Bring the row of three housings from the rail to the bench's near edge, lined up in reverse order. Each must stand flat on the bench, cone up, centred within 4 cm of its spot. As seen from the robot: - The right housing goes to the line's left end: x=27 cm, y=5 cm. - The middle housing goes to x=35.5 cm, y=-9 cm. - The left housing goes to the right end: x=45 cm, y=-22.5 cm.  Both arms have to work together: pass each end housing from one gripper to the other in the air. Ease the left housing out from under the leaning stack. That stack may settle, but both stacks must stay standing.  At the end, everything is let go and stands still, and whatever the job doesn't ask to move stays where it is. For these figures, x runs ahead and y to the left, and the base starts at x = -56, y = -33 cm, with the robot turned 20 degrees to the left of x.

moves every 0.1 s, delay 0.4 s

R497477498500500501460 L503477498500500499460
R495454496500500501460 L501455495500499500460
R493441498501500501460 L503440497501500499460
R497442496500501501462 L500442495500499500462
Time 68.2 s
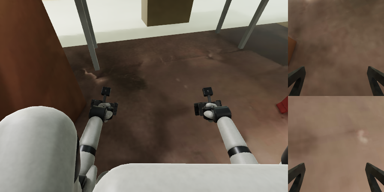C546 R584657377515567573598480499089e571603261 L442658379488567574598521497089e451603262

R498445495499501501478 L498445494499498500478e499499502
R498444496500501501493e498498509 L500444495500499500493e502498507
R497441497e497496513 L501440497501499499500
R495440498 L503438499
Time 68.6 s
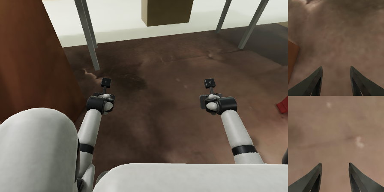C546 R580640376512567573598482500032e572604259 L446640378491567574598518496032e449603260

R494441498500500502500 L503438499501499499500
R493440498 L505439498
R493439498501500502500 L504438498502500499500
R492439498501500503500 L504438498502500498500
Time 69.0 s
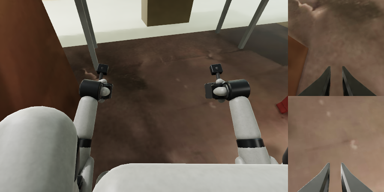C546 R578618373513568572598482499016e573602262 L447619375490568572598517497016e449602263

R500440499505499500500 L500439499504501499500
R502462498501500499500 L497459498499499501500
R500481497496502500500 L493479498498497502500
R498471498499500501500 L498470497500499501500
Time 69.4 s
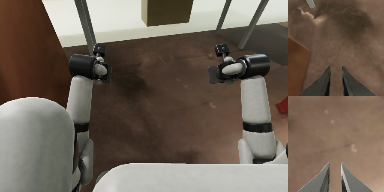C546 R574595372509568573599487500016e574597270 L451596373494568573599513496016e448597271

R495475497497501501500 L497475497498498501500
R495461497502499501500 L499461498502500500500
R496470498500499501500 L498469497498497500500
R497481497496501500500 L498482497497497501500
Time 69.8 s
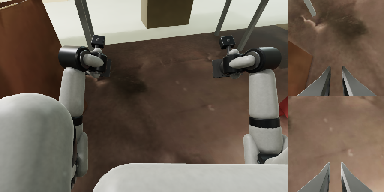C546 R574591372509566575599487499016e577595272 L452591373495567574599513496016e446595274

R498473498499500501500 L497473496500499500500
R495475497499500501500 L499475496497498500500
R497481498497501501500 L497482498498498501500
R497470498500500501500 L498470497500499500500
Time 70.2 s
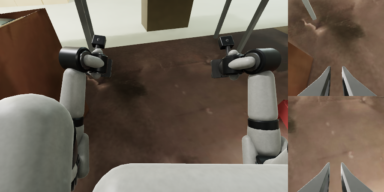C546 R573590371508565576599487500016e576596271 L453590373495566575599512496016e447596273

R496474497497501501500 L497476496498498500500
R495461498502499501500 L499461498502500500500
R496471498499500501500 L498469497498498501500
R497482498496501500500 L498482497498498501500
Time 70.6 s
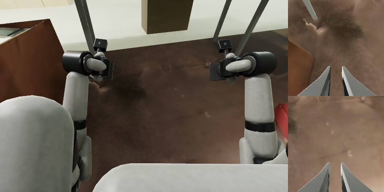C546 R572593370508566574599488499016e574598270 L454594371495567574599511496016e448597272

R496473497499499501500 L498472497499499500500
R495474497497500501500 L498476496497498500500
R495460498502499501500 L500461498502500500500
R497471498499500501500 L498468497499498501500
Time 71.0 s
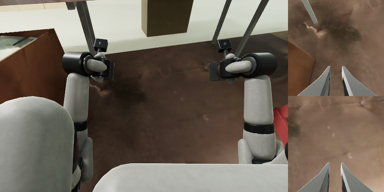C546 R571593369508565575599489499016e573598270 L455593371496567574599510496016e449598271

R498481498496501500500 L497482497497498501500
R497473497499500501500 L497473497499498500500
R495475496497501501500 L498476496498498500500
R495460498502499501500 L499461497502500500500
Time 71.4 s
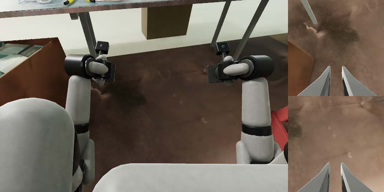C546 R569594369507565575599490500016e572599269 L456594370497567575599509496016e450599270

R496471498499500501500 L498471496498498501500
R498481498496501500500 L498482497497498501500
R497473497499500501500 L497472497500498500500
R496474497497500501500 L497475496498498500500
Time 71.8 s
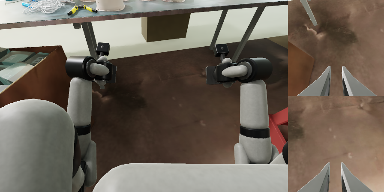C546 R568595368507566575600491499016e571600268 L457595369498567574600508496016e451600270

R495460498502499501500 L500461497502500500500
R496471498499500501500 L498472497499499501500
R497481498496501500500 L498482498497498501500
R496473497499500501500 L498472497500498500500
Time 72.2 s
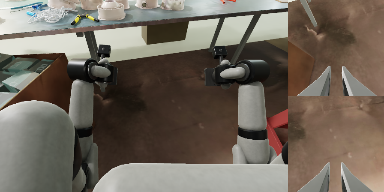C546 R567597367506566574600491499016e570601267 L458597368498567574600507496016e452601269

R496474496497501501500 L498476496497498500500
R495460498502499501500 L499462497502500500500
R496471498499500501500 L498471497500499501500
R497482498496501500500 L498483497497498501500
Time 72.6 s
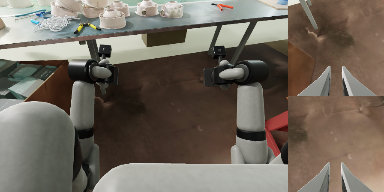C546 R566597366506567574600492499016e568602267 L459597368499567574600506496016e453601268

R496473497499500501500 L499473497499499500500
R496474497497500501500 L497475497497498500500
R495460498502499501500 L499461498502499500500
R497471498499500501500 L499470497500498501500
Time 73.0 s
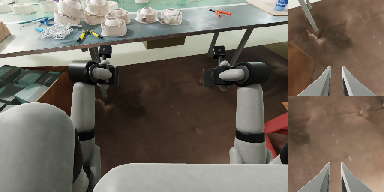C546 R565597366505566575600493499016e567603266 L461597367499567574600505496016e454602267

R497481498496501501500 L497482497497498501500
R495473497499499501500 L499473496499499500500
R495474497497500501500 L498476496497498500500
R495460498502499501500 L500462497502499500500
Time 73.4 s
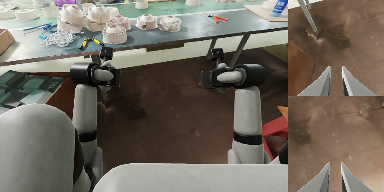C546 R563598365505566575600494499016e566603265 L462597366500567574600504496016e456603266

R495471498499499501500 L499472497499499501500
R497481498496501500500 L497483497496498501500
R495473497499500501500 L498472497499499501500
R496474497497500501500 L498476496497498501500
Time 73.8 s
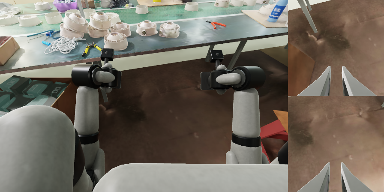C546 R562599364504566575600495499016e565604264 L463599365500567574600503497016e457604265

R496460498502499501500 L500462497502499500500
R496472498499500501500 L499472496499499500500
R496481498496500500500 L497483497497498501500
R495473497499499501500 L498473496499499501500
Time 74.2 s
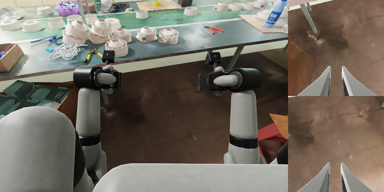C546 R561601363504567574600496499016e563605263 L464600365501568574600503497016e458604265

R496474497497500501500 L498476496497498501500
R495460498502500501500 L499461498502499500500
R496471498497501501500 L499470497497498500500
R495460498502499501500 L500462496502499500500
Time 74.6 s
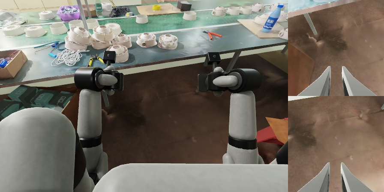C546 R560601362503567574600497499016e562605263 L465601363501568573600502497016e459605264

R496473497499499500500 L499473496499499500500
R497482497495500500500 L497482497495498501500
R495472497499500501500 L499473497499499501500
R497473497497501500500 L499476496496498501500
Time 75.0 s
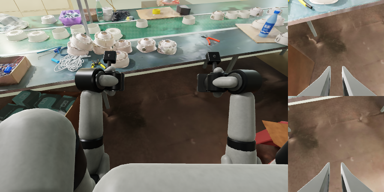C546 R558600362502566575600498499016e561606262 L466600363502567574600500497016e460605263

R494460498502499501500 L499462497502499500500
R496472498499500501500 L498472497499499500500
R497481498496500500500 L497483497496498501500
R495473497499499501500 L499473496499499500500
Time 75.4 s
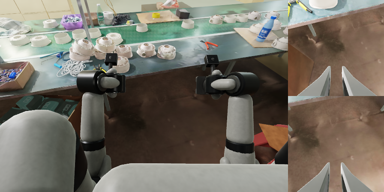C546 R557602360502567574600499499016e560606261 L468601362503567574600500497016e462606262

R497474497497500501500 L499476496496499501500
R498481499 L497483498497498501500
R498493500497500500500 L497494498497498501500
R499496500e499498501 L495500498498498501500e499499499
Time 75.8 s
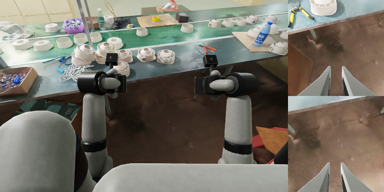C546 R556603360501567574600499499016e559607260 L468602361503568574600499497016e463607262

Re499503502 L496502498e498504499
Re499505502 L495503499e497505500
Re499505502 L495503499e497505500
Re499505502 L496502499e497505500
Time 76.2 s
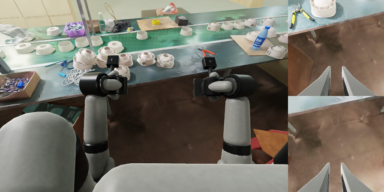C546 R555604359501568573600500499016e559607259 L469604361503569573600498498016e464607261

Re499505502 L497502499e497505500
Re499505501 L499501499e497505500
Re499505501 L499501500e498505501
Re499505501 Le497505501
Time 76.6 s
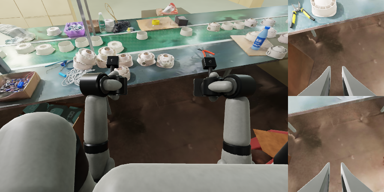C546 R555605359501568573600500499016e558607259 L469604361502569572600498498016e464607261

Re499505501 Le497505501
Re499505501 Le498505501
Re499505501 Le498505501
B505498502
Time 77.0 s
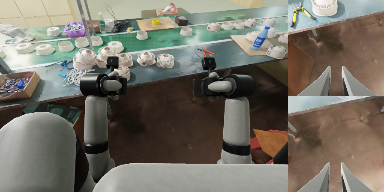C546 R555605359500569573600500499016e558607260 L468605360502569572600499499016e464607261

B509496503
B514494504
B517493504
B518493504
B519493504
B518493504
B518492504
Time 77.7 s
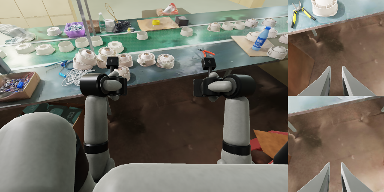C546 R555605359500569573600500499016e558607260 L468605360502569572600499499016e464607261

B518492504
B518492504
B518493504
B519493504
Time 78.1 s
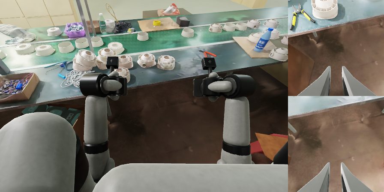C546 R555605359500569573600500499016e558607260 L468605360502569572600499499016e464607261

B518493504
B518492504
B518492504
B518492505
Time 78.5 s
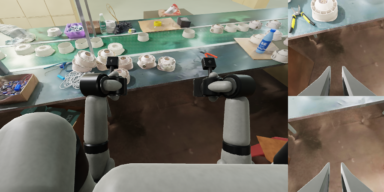C546 R555605359500569573600500499016e558607260 L468605360502569572600499499016e464607261

B519492505
B519493504
B519493504
B518493504
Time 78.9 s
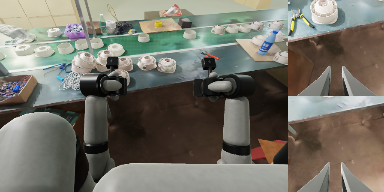C546 R555605359500569573600500499016e558607260 L468605360502569572600499499016e464607261

B518492504
B518492504
B518492504
B518492504
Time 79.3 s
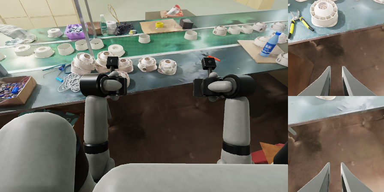C546 R555605359500569573600500499016e558607259 L468605360502569572600499499016e464607261

B518493504
B518493504
B518493504
B518492504
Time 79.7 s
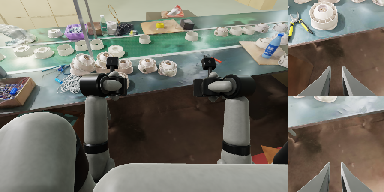C546 R555605359500569573600500499016e558607260 L468605360502569572600499499016e464607261

B518492504
B518492504
B518492504
B518492504
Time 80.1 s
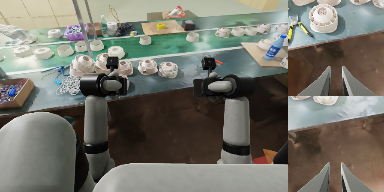C546 R555605359500569573600500499016e558607260 L468605360502569572600499499016e464607261

B518493505
B518493505
B518493504
B518492504
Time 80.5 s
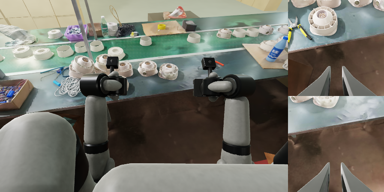C546 R555605359500569573600500499016e558607260 L468605360502569572600499499016e464607261

B518492504
B518492504
B518492504
B518492504
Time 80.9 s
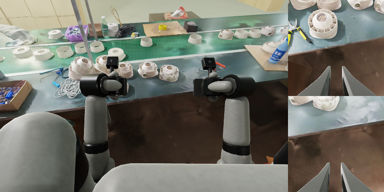C546 R555605359500569573600500499016e558607260 L468605360502569572600499499016e464607261

B518492504
B519493504
B519493504
B519493504
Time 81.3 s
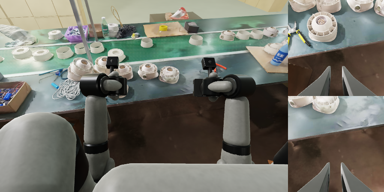C546 R555605359500569573600500499016e558607260 L468605360502569572600499499016e464607261

B518492504
B518492505
B518492504
B518492504
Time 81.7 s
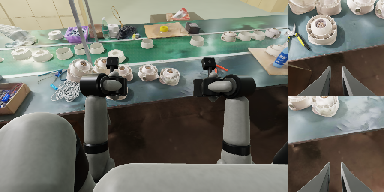C546 R555605359500569573600500499016e558607259 L468605360502569572600499499016e464607261

B518493504
B518493504
B518493504
B518492504
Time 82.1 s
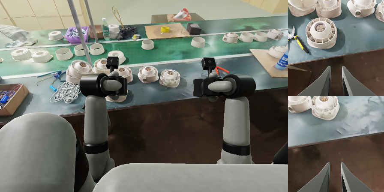C546 R555605359500569573600500499016e558607260 L468605360502569572600499499016e464607261

B518492504
B518492504
B518492504
B518492504
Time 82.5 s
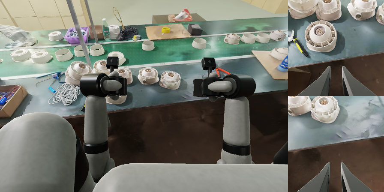C546 R555605359500569573600500499016e558607260 L468605360502569572600499499016e464607261

B518492505
B518492504
B518493504
B518493504
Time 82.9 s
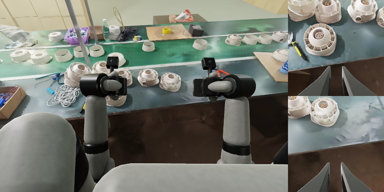C546 R555605359500569573600500499016e558607260 L468605360502569572600499499016e464607261

B518493504
B518492504
B518492505
B518492504
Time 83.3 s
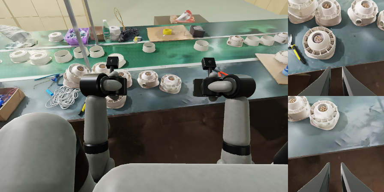C546 R555605359500569573600500499016e558607260 L468605360502569572600499499016e464607261

B518492504
B518492504
B518492504
B518492504
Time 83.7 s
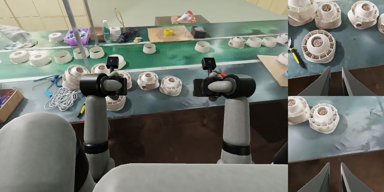C546 R555605359500569573600500499016e558607260 L468605360502569572600499499016e464607261

B518493504
B518493504
B518493504
B518492504
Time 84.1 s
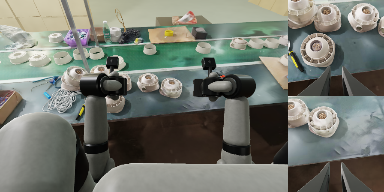C546 R555605359500569573600500499016e558607260 L468605360502569572600499499016e464607261

B518492504
B518492505
B518492505
B518492504
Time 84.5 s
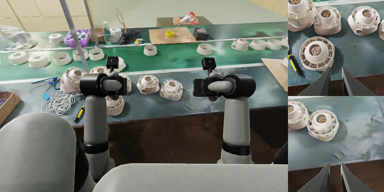C546 R555605359500569573600500499016e558607260 L468605360502569572600499499016e464607261

B518492504
B518492504
B518492504
B518493504
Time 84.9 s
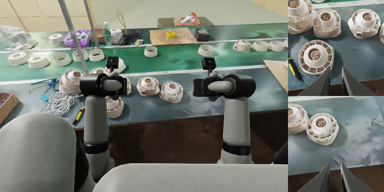C546 R555605359500569573600500499016e558607260 L468605360502569572600499499016e464607261

B518493504
B518493504
B518492504
B518492504
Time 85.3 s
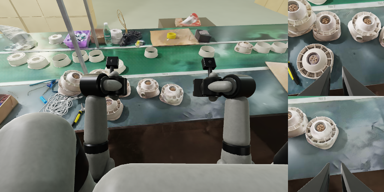C546 R555605359500569573600500499016e558607260 L468605360502569572600499499016e464607261

B519492504
B519492504
B518492504
B518492504
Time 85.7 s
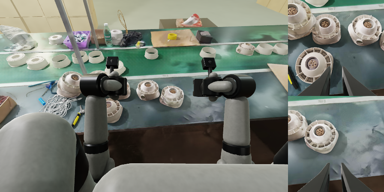C546 R555605359500569573600500499016e558607260 L468605360502569572600499499016e464607261

B518492505
B518492504
B518492504
B518492504
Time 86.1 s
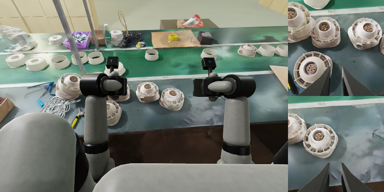C546 R555605359500569573600500499016e558607260 L468605360502569572600499499016e464607261

B518493504
B518493504
B518493504
B518492504
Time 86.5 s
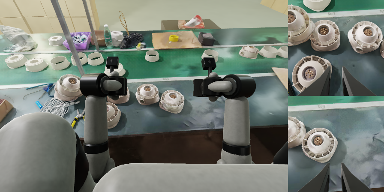C546 R555605359500569573600500499016e558607260 L468605360502569572600499499016e464607261

B518492504
B518492504
B518492504
B518492504
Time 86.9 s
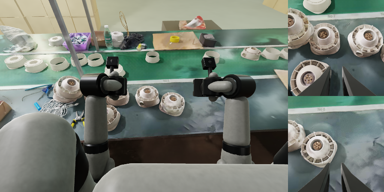C546 R555605359500569573600500499016e558607260 L468605360502569572600499499016e464607261

B518492504
B518492504
B518492504
B518492505
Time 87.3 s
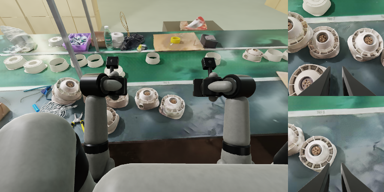C546 R555605359500569573600500499016e558607260 L468605360502569572600499499016e464607261

B518492504
B518492504
B518493504
B518493504
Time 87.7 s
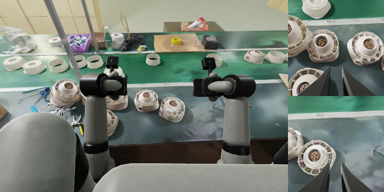C546 R555605359500569573600500499016e558607260 L468605360502569572600499499016e464607261

B518493504
B518492504
B513494503
B509496502
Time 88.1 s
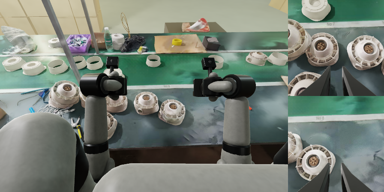C546 R555605359500569573600500499016e558607259 L468605360502569572600499499016e464607261

B504497501
hold
hold
hold
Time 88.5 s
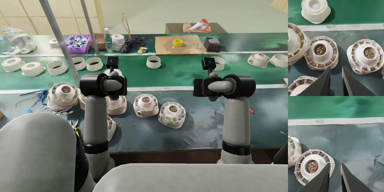C546 R555605359500569573600500499016e558607259 L468605360502569572600499499016e464607260

hold
R497515497497500500500
R495530494495500499500
R493536493495499499500
R495537493494499499500
R495537495494499498500e494504490
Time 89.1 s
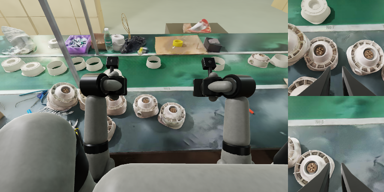C546 R555605359501569572600500499016e558607259 L468605360502569572600499499016e464607261

R494533496494499499500e491503492
R492531497494499501500
R495528499494500500500
R494526500495499500500
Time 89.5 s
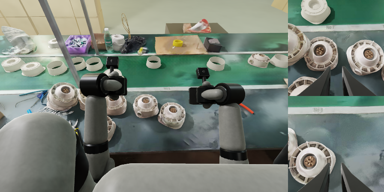C546 R554618357502574567600498500016e558608255 L468605360502569572600499499016e464607261

R495517501497499500500
R496514501497499500500e491500502
R497512503497499500500e489500504
R495511502496499502500
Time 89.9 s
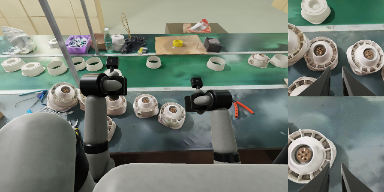C546 R552631356503580560600497500016e556609254 L468605360502569572600499499016e464607261

R495511500496499501500
R498508502
R499508502498500500500
R499508501497500500500
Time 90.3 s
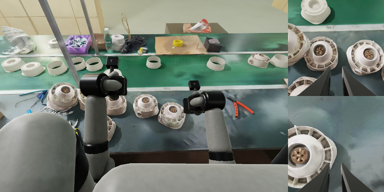C546 R552636357503582557600496500016e554609255 L468605360502569572600499499016e464607261

R498507502
R499504503
R500503501
hold
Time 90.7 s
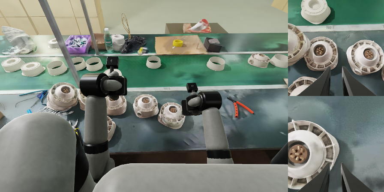C546 R551640357503585553600496501016e553609256 L468605360502569572600499499016e464607261

hold
hold
hold
hold
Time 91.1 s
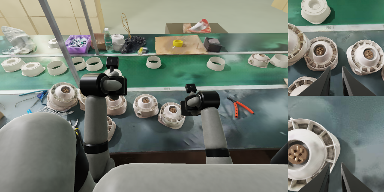C546 R551641357503586551600496501016e553608257 L468605360502569572600499499016e464607261

hold
R501503502496500501500
R501506504493500501500
R501506505493500500500
R499506504495500500500
R499508503496500501500
R500508502496500501500
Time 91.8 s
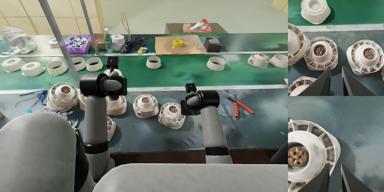C546 R551642358502587550600497501016e553608259 L468605360502569572600499499016e464607261

R500508503
R500507503
R500508502
R500507503e495500500
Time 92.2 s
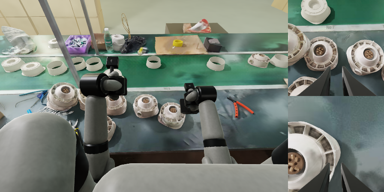C546 R551645360502590544600497501016e552606264 L468605360502569572600499499016e464607261

R500505502e494500500
R498505502
R499507502
R500507501
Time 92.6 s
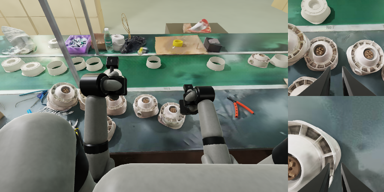C546 R551648361502591542600497502016e552605265 L468605360502569572600499499016e464607261

R501504500
R500502501
R500502501500501500484
R500501500500501500484
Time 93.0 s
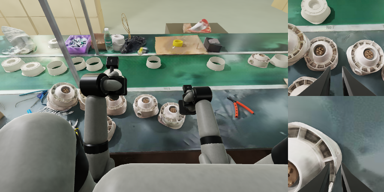C546 R551650362501591542600498502016e551605266 L468605360502569572600499499016e464607261

R501500500500500499495
hold
hold
hold
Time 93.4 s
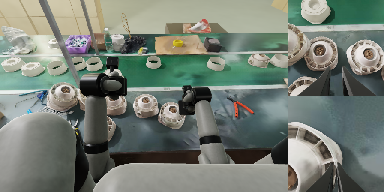C546 R551651363501591542600498501005e550605266 L468605360502569572600499499016e464607261

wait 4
R502494498502500500496 L514505496501505501500
R504487497503500500496 L527509491502509503500
R503485496503499500496 L533514487502511503500
R498484494505498500496 L530514488502510503500
R495481492507497501496 L530514489502509504500
R494482490507496501496 L530513490501509504500e501503487
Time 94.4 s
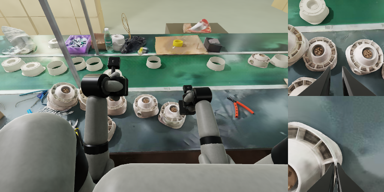C546 R552649363502590544600497501004e551605265 L472606360504569572600500495016e463607259

R490485487507495501496 L528515491500508503500e506503489
R483486483508494501496 L531515491500508502500
R480489483507494501496 L531514492500507501500
R482493483506495501496 L526517493498505503500
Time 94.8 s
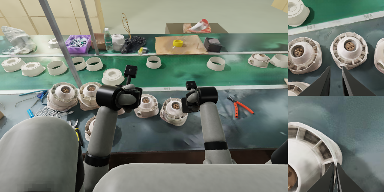C546 R553641362503585552600495503004e553607260 L485611355511567573598505480016e459608253

R484496484505496500496 L522516495497504504500
R485495486504497500496 L521513497498503503500e515502499
R490497490502498500496 L512506500500501502500e515502498
R496498495 L513506498498501499500
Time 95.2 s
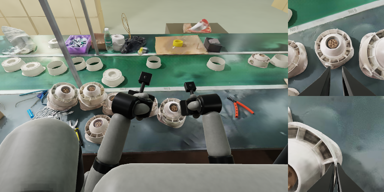C546 R547636356498580560599495509004e555609251 L498616352518568571595507470016e460608251

R498500499 L513510497497501500500
R498498500 L510510498497501501500
R498499500 L509507499
R498499500 L506505500499500501500e514502498
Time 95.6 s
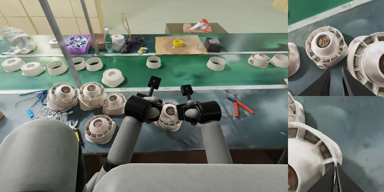C546 R542634351496578563599495513004e555610246 L505620351517570570594510467016e464609251

R498499500 L506504500499500501500e515502497
R498499500 L509506498497500500500
L508508497
L506505498
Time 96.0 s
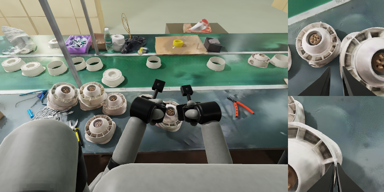C546 R542634351496577563599494513004e555611245 L508623350517572567593510465016e466609251

L502502499
L501502499
hold
hold
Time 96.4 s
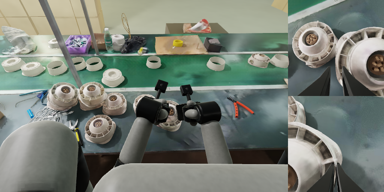C546 R542634351496577564599494513004e555611245 L511625350517573566593510465016e470609251

L500505501498500502500
L500508502497500504500
L500508505497500504500
L500504507
L500504508e508499503
L500504507e508500501
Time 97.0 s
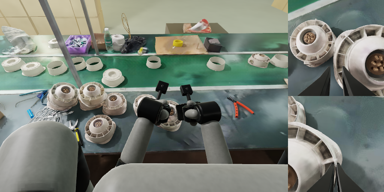C546 R542634351496577564599494513004e555611245 L511627350516575564593511464016e471609251

L503503504
L504506503
L503506504
L502506504
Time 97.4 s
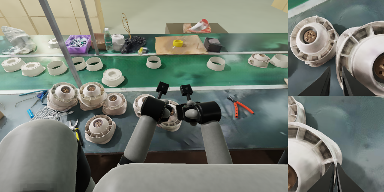C546 R542634351496577564599494513004e555611245 L511630352512577563592514465016e473609253

L502503503
L502503503
L501502502499500499484
L500501501499500500484
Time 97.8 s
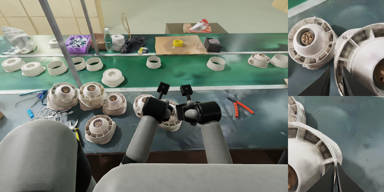C546 R542634351496577564599494513004e555611245 L512632353513577563592514464016e474609253

L500499501500500500495
hold
hold
hold
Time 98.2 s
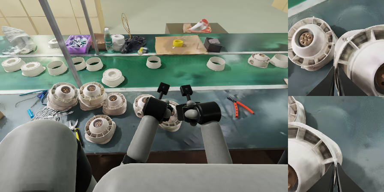C546 R542634351496577564599494513004e555611245 L512633354513577563592513464005e475608254

hold
hold
hold
hold
R501500500500500500514
R501500500500500500514
R501500500500500500511
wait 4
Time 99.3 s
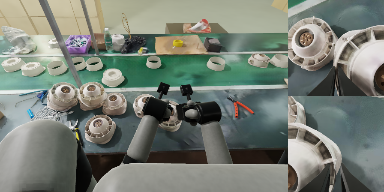C546 R542634351496577564599494513015e555611245 L512633354513577563593513464004e475608254

R501491491501500500500
R502481483
R503479493503500500500 L487501493499499499497
R504485506505500500500 L474502487
R504492507503500500500 L476502489
R499496516501499500500 L487508477497498499497
R491500526 L491506467496497497497
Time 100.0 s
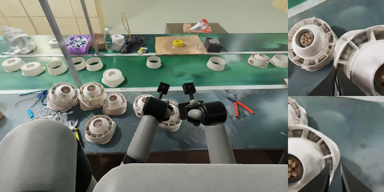C546 R543628349495575566599495513016e556611244 L512632354513577563593513465004e474609253

R490501528500498500500 L491504466496496497497
R484498525501497501500 L482506471497496499497
R477499524500495501500 L474504474498496499497
R472501522500495502500 L470503477499496499497
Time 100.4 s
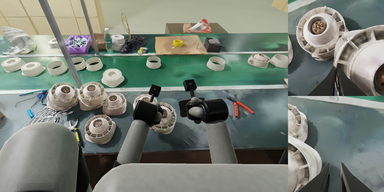C546 R543626352495573568599494513016e557610246 L503632349512577562594512467004e470610248

R470502522499495502500 L469506483498497499497
R469505520498495501500 L468508489497498499497
R469505519498495501500 L460504497498497501497e453491502
R472509517497496500500 L462502505499497502497
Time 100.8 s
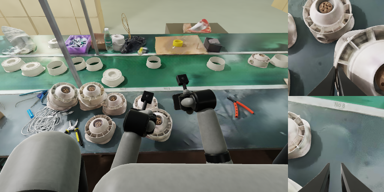C546 R537627362493574567598494517016e554608256 L495633339510579561596509473004e466610239

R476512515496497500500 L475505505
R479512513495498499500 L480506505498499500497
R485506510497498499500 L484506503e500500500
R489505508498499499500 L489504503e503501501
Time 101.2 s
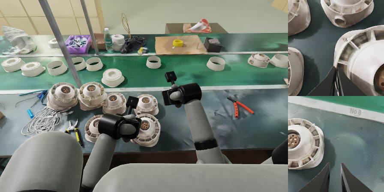C546 R526631370488576564597496524016e550605264 L481636335509582557597506476004e452609236

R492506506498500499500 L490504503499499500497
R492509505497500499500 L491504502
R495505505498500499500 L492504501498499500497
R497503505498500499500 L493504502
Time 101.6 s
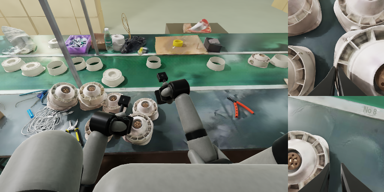C546 R519636374486580558596497527016e546602271 L474638337508582556597506477004e449608237

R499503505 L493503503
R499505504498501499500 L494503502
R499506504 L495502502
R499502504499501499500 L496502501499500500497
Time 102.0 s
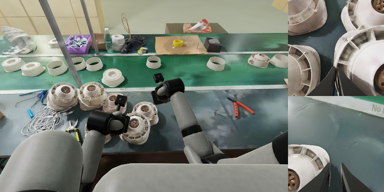C546 R515639375486583554596498528016e544600273 L470639338508583555597506478004e449608237

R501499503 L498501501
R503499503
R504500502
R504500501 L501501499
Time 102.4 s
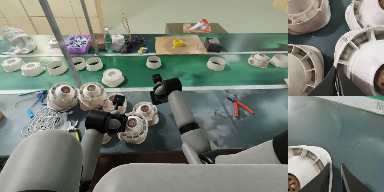C546 R514642376486584552596498528016e543599275 L468640339507584554597505478004e448608238

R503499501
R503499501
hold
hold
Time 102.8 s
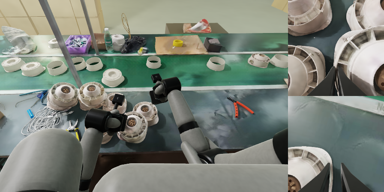C546 R514641376486584552596498528016e542599276 L468640340507584554597505478004e448607239

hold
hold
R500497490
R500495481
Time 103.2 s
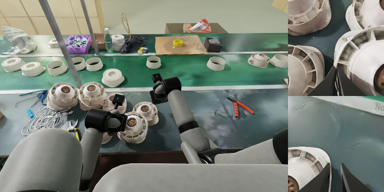C546 R514641376487584552596498528016e542599275 L468640340508584554597505478004e448607239

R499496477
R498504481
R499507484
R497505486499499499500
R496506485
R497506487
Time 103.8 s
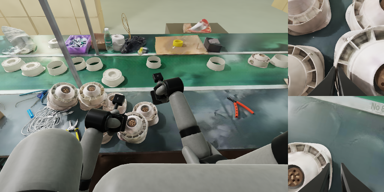C546 R515638372488583554596497526016e543601272 L468640340508584554597505478004e448607239

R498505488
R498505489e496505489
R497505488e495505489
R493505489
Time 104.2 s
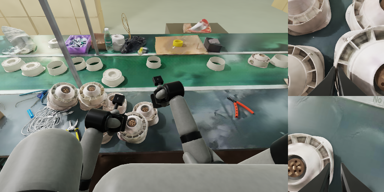C546 R515639368488584554596497526016e543603268 L468640340508584554597505478004e448607239

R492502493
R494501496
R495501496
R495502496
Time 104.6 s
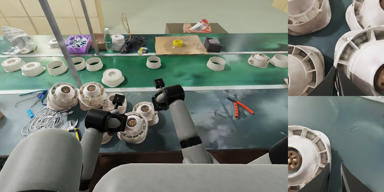C546 R516640365490584554596495526016e542604265 L468640340508584554597505478004e448607239

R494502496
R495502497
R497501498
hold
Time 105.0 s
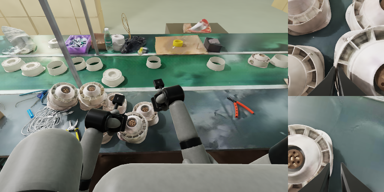C546 R516640364490584554596495526016e542605265 L468640340508584554597505478004e448607239

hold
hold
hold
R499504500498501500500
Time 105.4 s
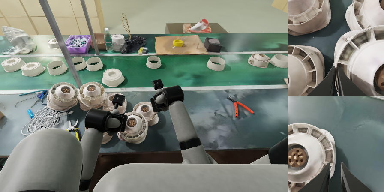C546 R515640364489584553596496527016e542605265 L468640340508584554597505478004e448607239

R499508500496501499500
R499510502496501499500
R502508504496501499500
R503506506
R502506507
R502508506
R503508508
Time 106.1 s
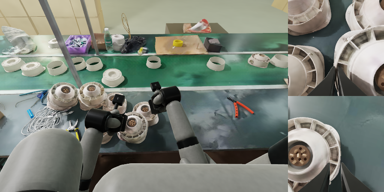C546 R513644362489587548596497528016e541604266 L468640340508584554597505478004e448607239

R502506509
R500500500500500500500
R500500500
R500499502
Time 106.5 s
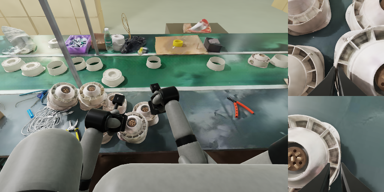C546 R513648363489588546596498528016e540603267 L468640340508584554597505478004e448607239

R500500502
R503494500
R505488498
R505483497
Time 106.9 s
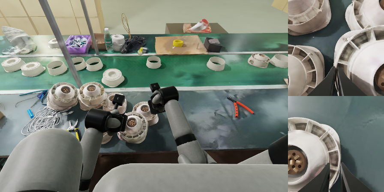C546 R512648364489588546596498527016e540603268 L468640340508584554597505478004e448607239

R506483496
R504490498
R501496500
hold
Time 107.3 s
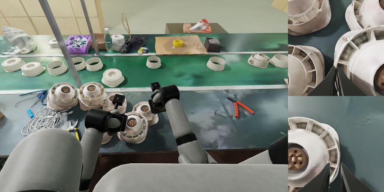C546 R513645363489588546596498527016e540603268 L468640340508584554597505478004e448607239

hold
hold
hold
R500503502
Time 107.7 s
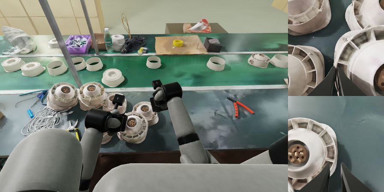C546 R514641363489588546596498527016e541603267 L468640340508584554597505478004e448607239

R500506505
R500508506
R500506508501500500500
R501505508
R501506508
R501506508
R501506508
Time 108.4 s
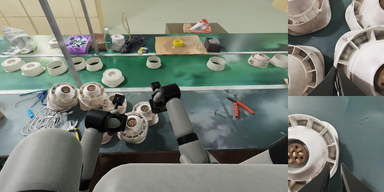C546 R514645363490589545596497528016e541603268 L468640340508584554597505478004e448607239

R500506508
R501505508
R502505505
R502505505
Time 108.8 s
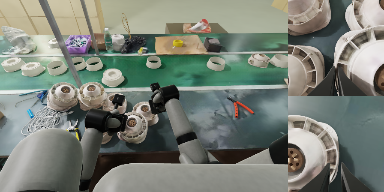C546 R513648364489589545596497529016e541602269 L468640340508584554597505478004e448607239

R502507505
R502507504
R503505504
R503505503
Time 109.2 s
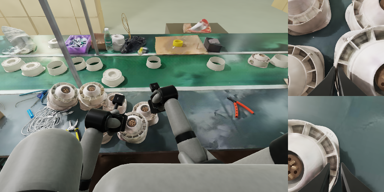C546 R512649366489588546596497529016e540602270 L468640340508584554597505478004e448607239

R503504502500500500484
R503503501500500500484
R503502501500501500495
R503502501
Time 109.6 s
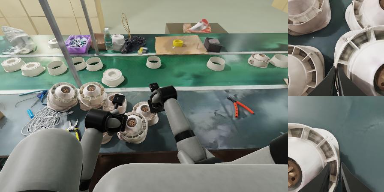C546 R512650368489588546596497529016e540601271 L468640340508584554597505478004e448607239

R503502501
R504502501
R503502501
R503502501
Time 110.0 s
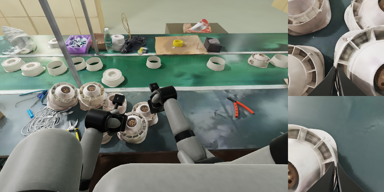C546 R512651368488588546596497529004e540601271 L468640340508584554597505478004e448607239

R502502500
R502502500
R502502500
R502501500
R502501500
R502502500
R507493498502500499496
R512484495504501499496
R519477491506502499496
R520474489507503500496
R523477486507504500496 L498509500497500500497
R526482482505505500496 L495517499494500501496
R522487483504505500496 L494520498493499501496
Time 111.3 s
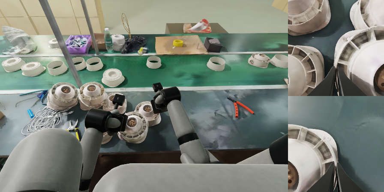C546 R517649367490587549596496526004e542603268 L469640340509584554597504478004e448607239

R521490480503505500495 L493518498494499502496
R518492474503505500495 L495517500495499501495
R514494473502505501495 L497515501495500501495
R513497471501505501495 L499511501496500501495
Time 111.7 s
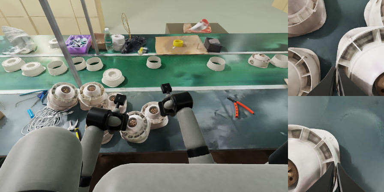C546 R526643360492583555598495521005e546608258 L470642340511585551597502476005e448607241

R513499469500504501495 L501506501
R512501472499503500495 L501505500498500499500
R511509473496503500495 L501506499
R512512474494504499495 L502506499
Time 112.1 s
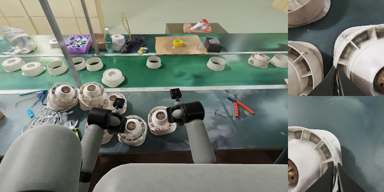C546 R533641350496582558599495513006e548610247 L467648340508589545597503477004e447607243

R509514484494503499495 L502506498499500500514
R503516493493501500495 L502505497499500500514
R500512499494500500495 L502504498499500500512
R498503503 L502502498
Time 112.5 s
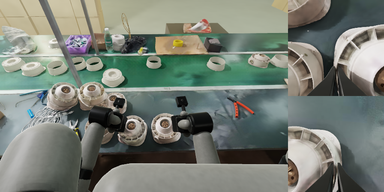C546 R538644339498583555600496509006e548611237 L467649341508590544597502477004e448607244

R496499504 L502489496502500499500
R496500502 L500476493504500499500
R496500501499500501514 L500466499511501497500
R497500501499500501514 L501465506516501496500
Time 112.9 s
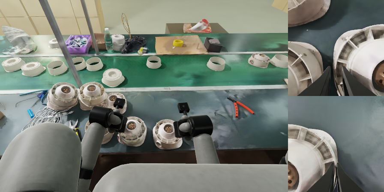C546 R541650335501588548600495507004e548612237 L467650341508590543597502477017e448607244

R497499501500499501511 L498473514515498496500
R497498501 L494478521513496495500
R496498500 L493484518509496496500
R497491499502499501500 L490492519504494497500
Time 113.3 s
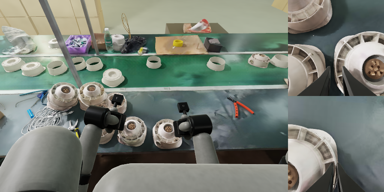C546 R541651336501588547600495507010e547611237 L467640341509584553598503478017e448607241

R498483498503499501500 L484497525501490498500
R499479498504500501500 L478495532500488498500
R500477503508499501500 L476494532499486499500
R503472509512499501500 L473499530496483499500
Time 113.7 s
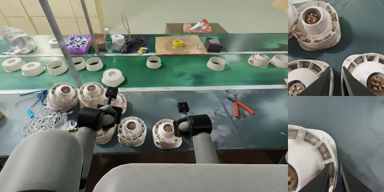C546 R541650336501588548600495507016e547611237 L464632347509575565599502484017e449608240

R502480508509499500500 L485500518497489499500
R501482511510499501500 L489500515497489499500
R502480515513499501500 L485504513495487499500e532496528
R502483511510500501500 L490503511496490499500e529496524
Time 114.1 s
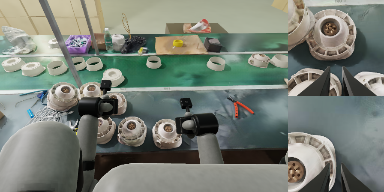C546 R541641337500583555600496507016e549611236 L455633358500576565600499501017e456608250

R503494504504500500500 L495500511496489497500
L492506509494487497500
L493504507496490498500
L495501507497491499500
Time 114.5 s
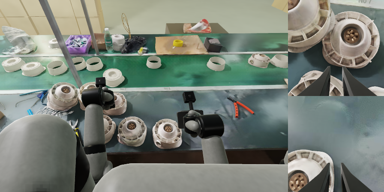C546 R542633342498574567600496507016e550611234 L448635364489580558598500518017e465607260

L492504504495489499500e526487522
L494505504495490499500e527485522
L502500507499495497500
L502501506499495498500
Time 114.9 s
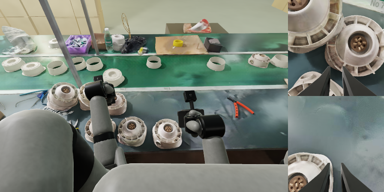C546 R542633343498573569600496507016e550611233 L446637367484584551595499532017e474604269

L496504503497493499500
L495505502496492499500
L497502504497492499500e521479521
L497499504498494500500e519482516
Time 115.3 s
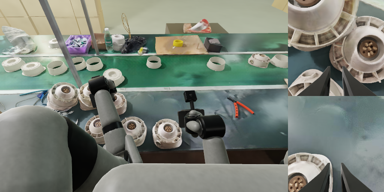C546 R542632343498572569600496507016e551611233 L444639368479588543590500543017e482600275

L506497506
L505497505
L501498502
L500499502
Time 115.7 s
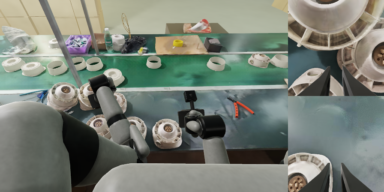C546 R542632343498572569600496507016e551611233 L440642367474590535585504553017e487595281

hold
hold
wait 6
L500503502500501499500
L500505505
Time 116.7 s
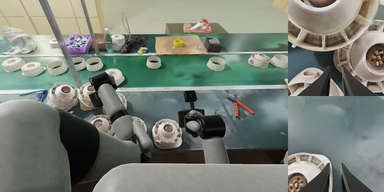C546 R542632343498572569600496507016e551611233 L442641368475590535584503554017e489593283

L499507506
L499507505500501500500
L499507505
L498507504e502495505
L498508503e503494505
L497508502
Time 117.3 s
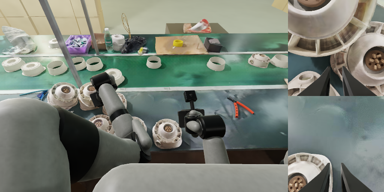C546 R542632343498572569600496507016e551611233 L442643370476590536585502552017e489592284

L500508504
L498507503
L499505502
L499504502
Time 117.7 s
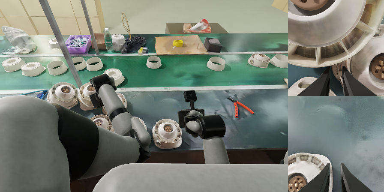C546 R542632343498572569600496507016e551611233 L440646372476590536586502552017e488591285

L498505502
L498505502
L498505501
L499503502
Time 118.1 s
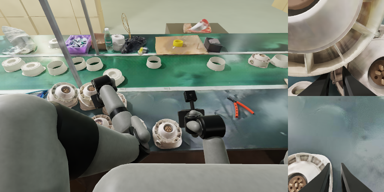C546 R542632343498572569600496507016e551611233 L441649373477590536586502551017e488589287

L499503500500500500483
L500503498500500500483
L499503498499500500495
L499504496
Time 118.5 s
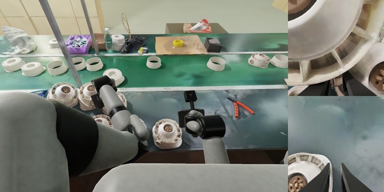C546 R542632343498572569600496507016e551611233 L441650375477590537586501551017e487589288

L499503497
L499503498
L499503498
L500502498
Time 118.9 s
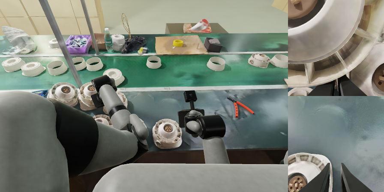C546 R542632343498572569600496507016e551611233 L440649375477590537586501551004e487588288

L500502498
L500503498
L499503498
L500502498
L501502498
L500502498
L499503498
L505502498
L511501499
L515502497
L519502498
L524501499
L525500500
L529501502500505499497
L530500504500509499497
L528495505500513500497
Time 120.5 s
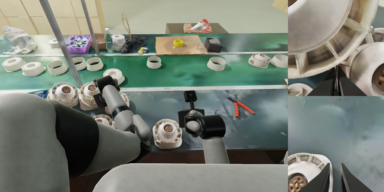C546 R542632343498572569600496507016e551611233 L444649375475590537586502552004e490589287

L525490506502516501497
L522486507503518502497
L516485505503517503497
R493494512501497500500 L515487503503515502497
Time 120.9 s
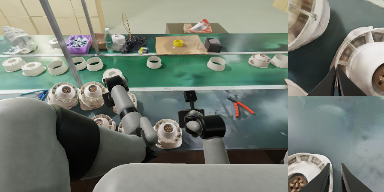C546 R542632343498572569600496507016e551611233 L456649376480590539590501543004e492590285

R487488524503494500500 L515486504504513502497
R486485527504494500500 L512489503503511501497
R483486527503494500500 L517489501503511501497
R479488530501493500500 L521487500504513501497
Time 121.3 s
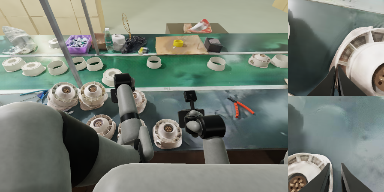C546 R542632343497572569600496508016e551611234 L467644379490588546598501519004e488595280

R481489527501494500500 L521488500504511500497
R481490525500496499500 L522490497503511501497
R480497522498496499500 L524490496503511501497
R481499520497496499500 L525492495503510500497
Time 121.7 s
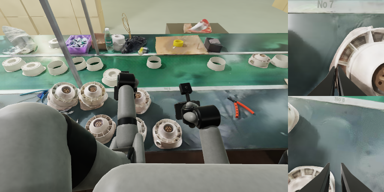C546 R538629353493570571599495515016e553611243 L474640380496586551600504502004e482598277

R489495513 L513494497503506500497
R489498509498499500500 L512494497502505500497
R488502507497499500500 L512495496502504500497
R488503507497499499500 L514494497502504500497
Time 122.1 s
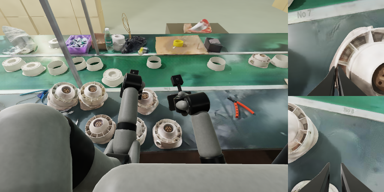C546 R531627363489571569598494521016e552609254 L483637379503584555599505486004e478601274

R491499507 L511495498502503500497
R492499505498499499500 L510494499502503500497
R493500504 L508494499502503500497
R493499505498500499500 L508495498502503500497
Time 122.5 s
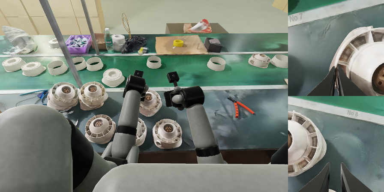C546 R528627367488573567597495523016e550607259 L488636377506583556598507480004e476602272

R492500505 L508495498502503499497
R495499504 L508495499
R498498502 L505495501
R499498501 L504495502
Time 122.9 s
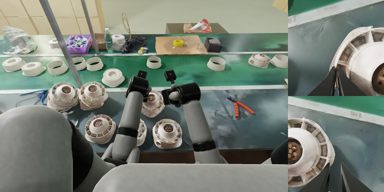C546 R526628369488575565597495524016e549606262 L491636376507582556597508476004e476602271

R499498501 L503495502
R499498501 L502495502
R499498501 L502495502
L503495502
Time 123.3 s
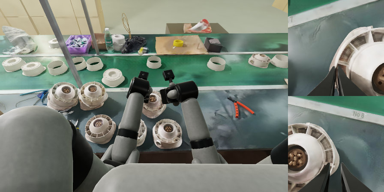C546 R524628369487575564597496524016e548605264 L493636375509582557596508474004e476603270

L503496501
L502497501
hold
hold
hold
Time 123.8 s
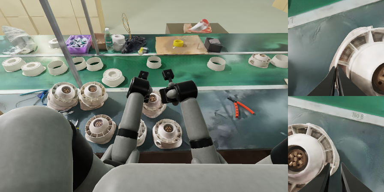C546 R524628370488575565597495523016e547605264 L493635375509582557596508474004e476603270

R500504501498499500500
R500507502
R500508503498499500500
R499509503
R500508504
R500507506500500501500
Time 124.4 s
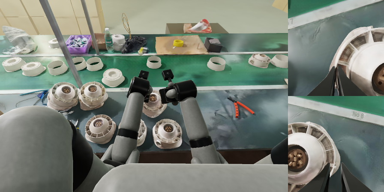C546 R524628370489576564597494524016e548605265 L493635375509581557596507474004e476603270

R500507507
R499506507
R501505507
R501505507
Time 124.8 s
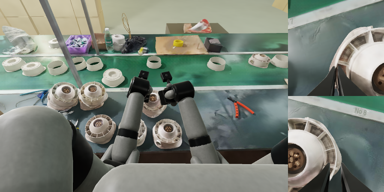C546 R524632370489578562597493525016e548605266 L493635375509581557596507474004e476603270

R501504505
R501504505
R501505506
R501505505
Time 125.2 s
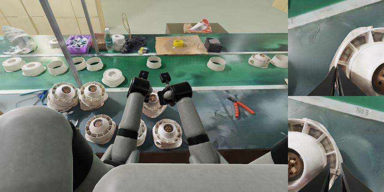C546 R523635372489578562597494525016e547604267 L493635375509581557596507474004e476603270

R501504503
R501504503
R501503502500500501484
R502502501500500501484
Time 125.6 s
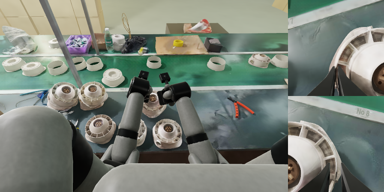C546 R523636374489578562597493525016e546604268 L493635375509581557596508474004e476603270

R502501501500500501495
hold
hold
hold
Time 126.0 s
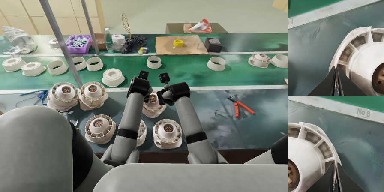C546 R523637375489578562597493525004e546603268 L493635375509582557596508474004e475603270

hold
hold
hold
hold
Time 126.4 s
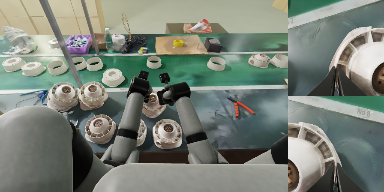C546 R523637375489578562597494525004e546603268 L493635375509582557596507474004e475603270

L500501500500500501514
L500501500500500501514
L499501500500500501511
R498500500 L498501500
R498500499 L498501500
R498500499 L498501500
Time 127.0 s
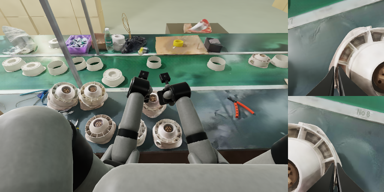C546 R523637375489578562597494525004e546603268 L493635375509581557596507474010e476603270

hold
L495492494501500500500
L492483487502500499500
R512500507498501500496 L484480483505500498500
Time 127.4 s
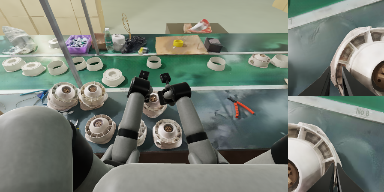C546 R523637375489578562597494525004e546603268 L494635375509581557596507474016e475603270

R525500514496502500496 L480487480505501498500
R525499514497503500496 L485497483503501498500
R525497512497503500496 L480496486505501498500
R524500512496502501496 L474493485508501497500
R529499513496503500496 L473493486508500498500
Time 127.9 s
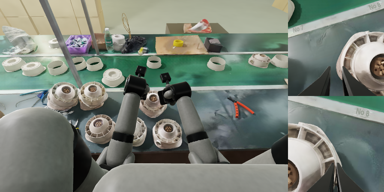C546 R525638376489579561597495525004e547603269 L490625372511576564596508474016e472605266

R531498512497503499496 L489503490502501498500
R530499511496503500496 L501505495
R531499511496504500496 L502503498
R535498508497504500496 L501502498
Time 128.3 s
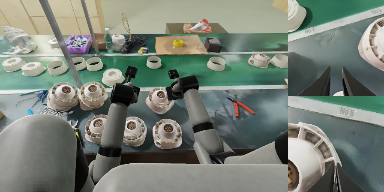C546 R536638382492581558598495521004e551600275 L480621368513569571596508475016e465608258

R534498506497504501496 L501502498
R538500505496505501496
R537499497498505501496
R534498489499505501496
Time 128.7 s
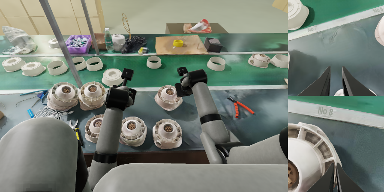C546 R548638386495584555598495517004e555596280 L478621366514568572596508474016e464609255

R536499485499506501496
R524504488498504501497
R516504481500503501496
R513502472502504501497
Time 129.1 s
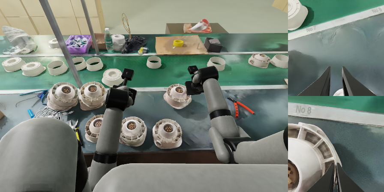C546 R561637387497585553599496512004e560594282 L479621366515568571596507474016e464609254

R519502466502505501496
R517508473499504501497
R514507473499504501496
R512503470501504501496
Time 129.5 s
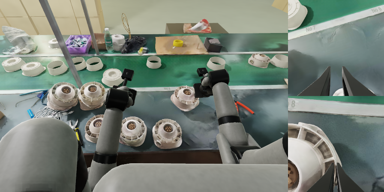C546 R570636381500584554600496507004e564597276 L479622366515568571596507474016e464609254

R514503464501504500497
R513509460499504500496
R509510459499504501497
R507507464499503501497
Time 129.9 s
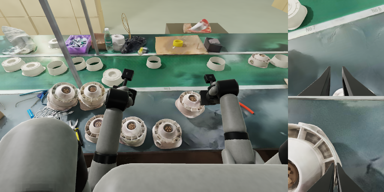C546 R575637370502583556600497501004e565603265 L479622366515568571596507473016e464609254

R506508464498503501497e504506469
R505508464498503501497e503505468
R507507471498502499497
R506511473497502499497
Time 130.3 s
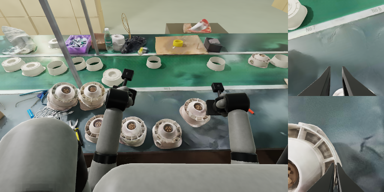C546 R579639355504582557600497497004e565608252 L479622366515568571596507474016e464609254

R505510476497502500497
R504507479498502500497
R503506485
R503508490497501500497
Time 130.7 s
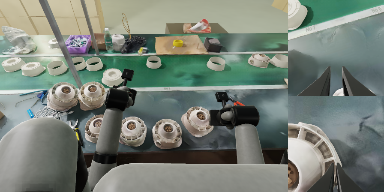C546 R579642344504583555600498495004e565610241 L479622366515568571596507474016e464609254

R504509493496502499497
R504508494496501499497
R503507495496501499497
R502507496497501500497
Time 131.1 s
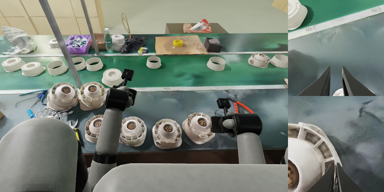C546 R579644337505584553600498494004e564610236 L479622366515568571596507474016e464609254

R501506498497501500497
R501506499497501499497e507498504
R501504500e507498503
R503503500
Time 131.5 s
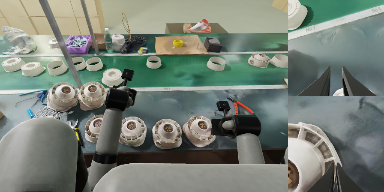C546 R580647335505587550600498493004e565610235 L479622366515568571596507474016e464609254

R503502500
R503500501
R503500501
R503499501
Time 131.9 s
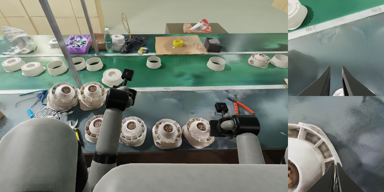C546 R580650334505588547600498493004e566610236 L479622366515568571596507474016e464609254

R503499501
R503500501
R502500500
R502500500
R502500500
hold
hold
R501500500500500500514
R500500500500500500514
R500500500500500500511
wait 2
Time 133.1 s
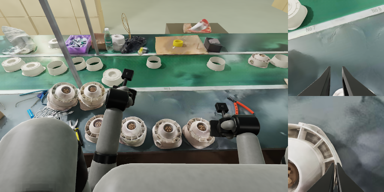C546 R580650335506588547600497492005e566610236 L479622366515568571596507474016e464609254

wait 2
R500489496502499500500
R501478492504499500500
R504470492510500500500
R503472492512499501500
R505475495514499501500
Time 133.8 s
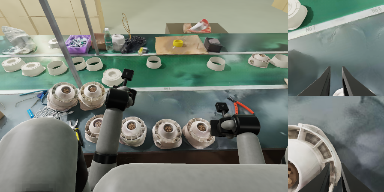C546 R581649335507588547600497492016e566610236 L479622366515568571596507474016e464609254

R511474497515499498500
R507487496508499497500
R500501495
R497504498
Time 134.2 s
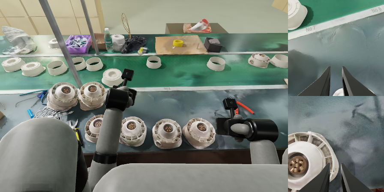C546 R582637334506579561600499492016e571608229 L479622366515568571596507474016e464609254

R497503498
R498503498
R498503498
R498502499
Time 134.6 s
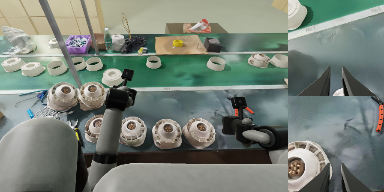C546 R585631333508572569600497492016e585601222 L479622366515568571596507474016e464609254

hold
hold
hold
hold
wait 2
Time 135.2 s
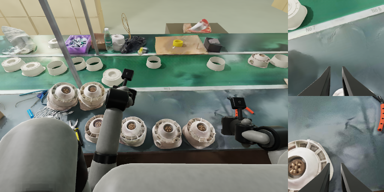C546 R584632333507572569600497493016e585601221 L479622366515568571596507474016e464609254

hold
hold
hold
hold
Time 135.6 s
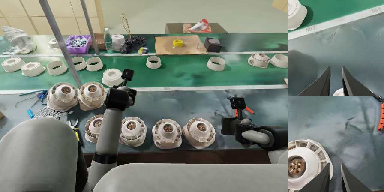C546 R584632333507572569600497493016e585601221 L479622366515568571596507474016e464609254

hold
hold
hold
hold
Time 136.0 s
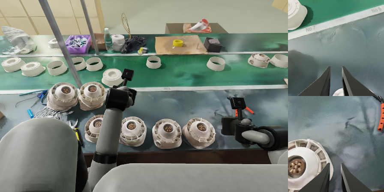C546 R584632333507572569600497493016e585601221 L479622366515568571596507474016e464609254

done
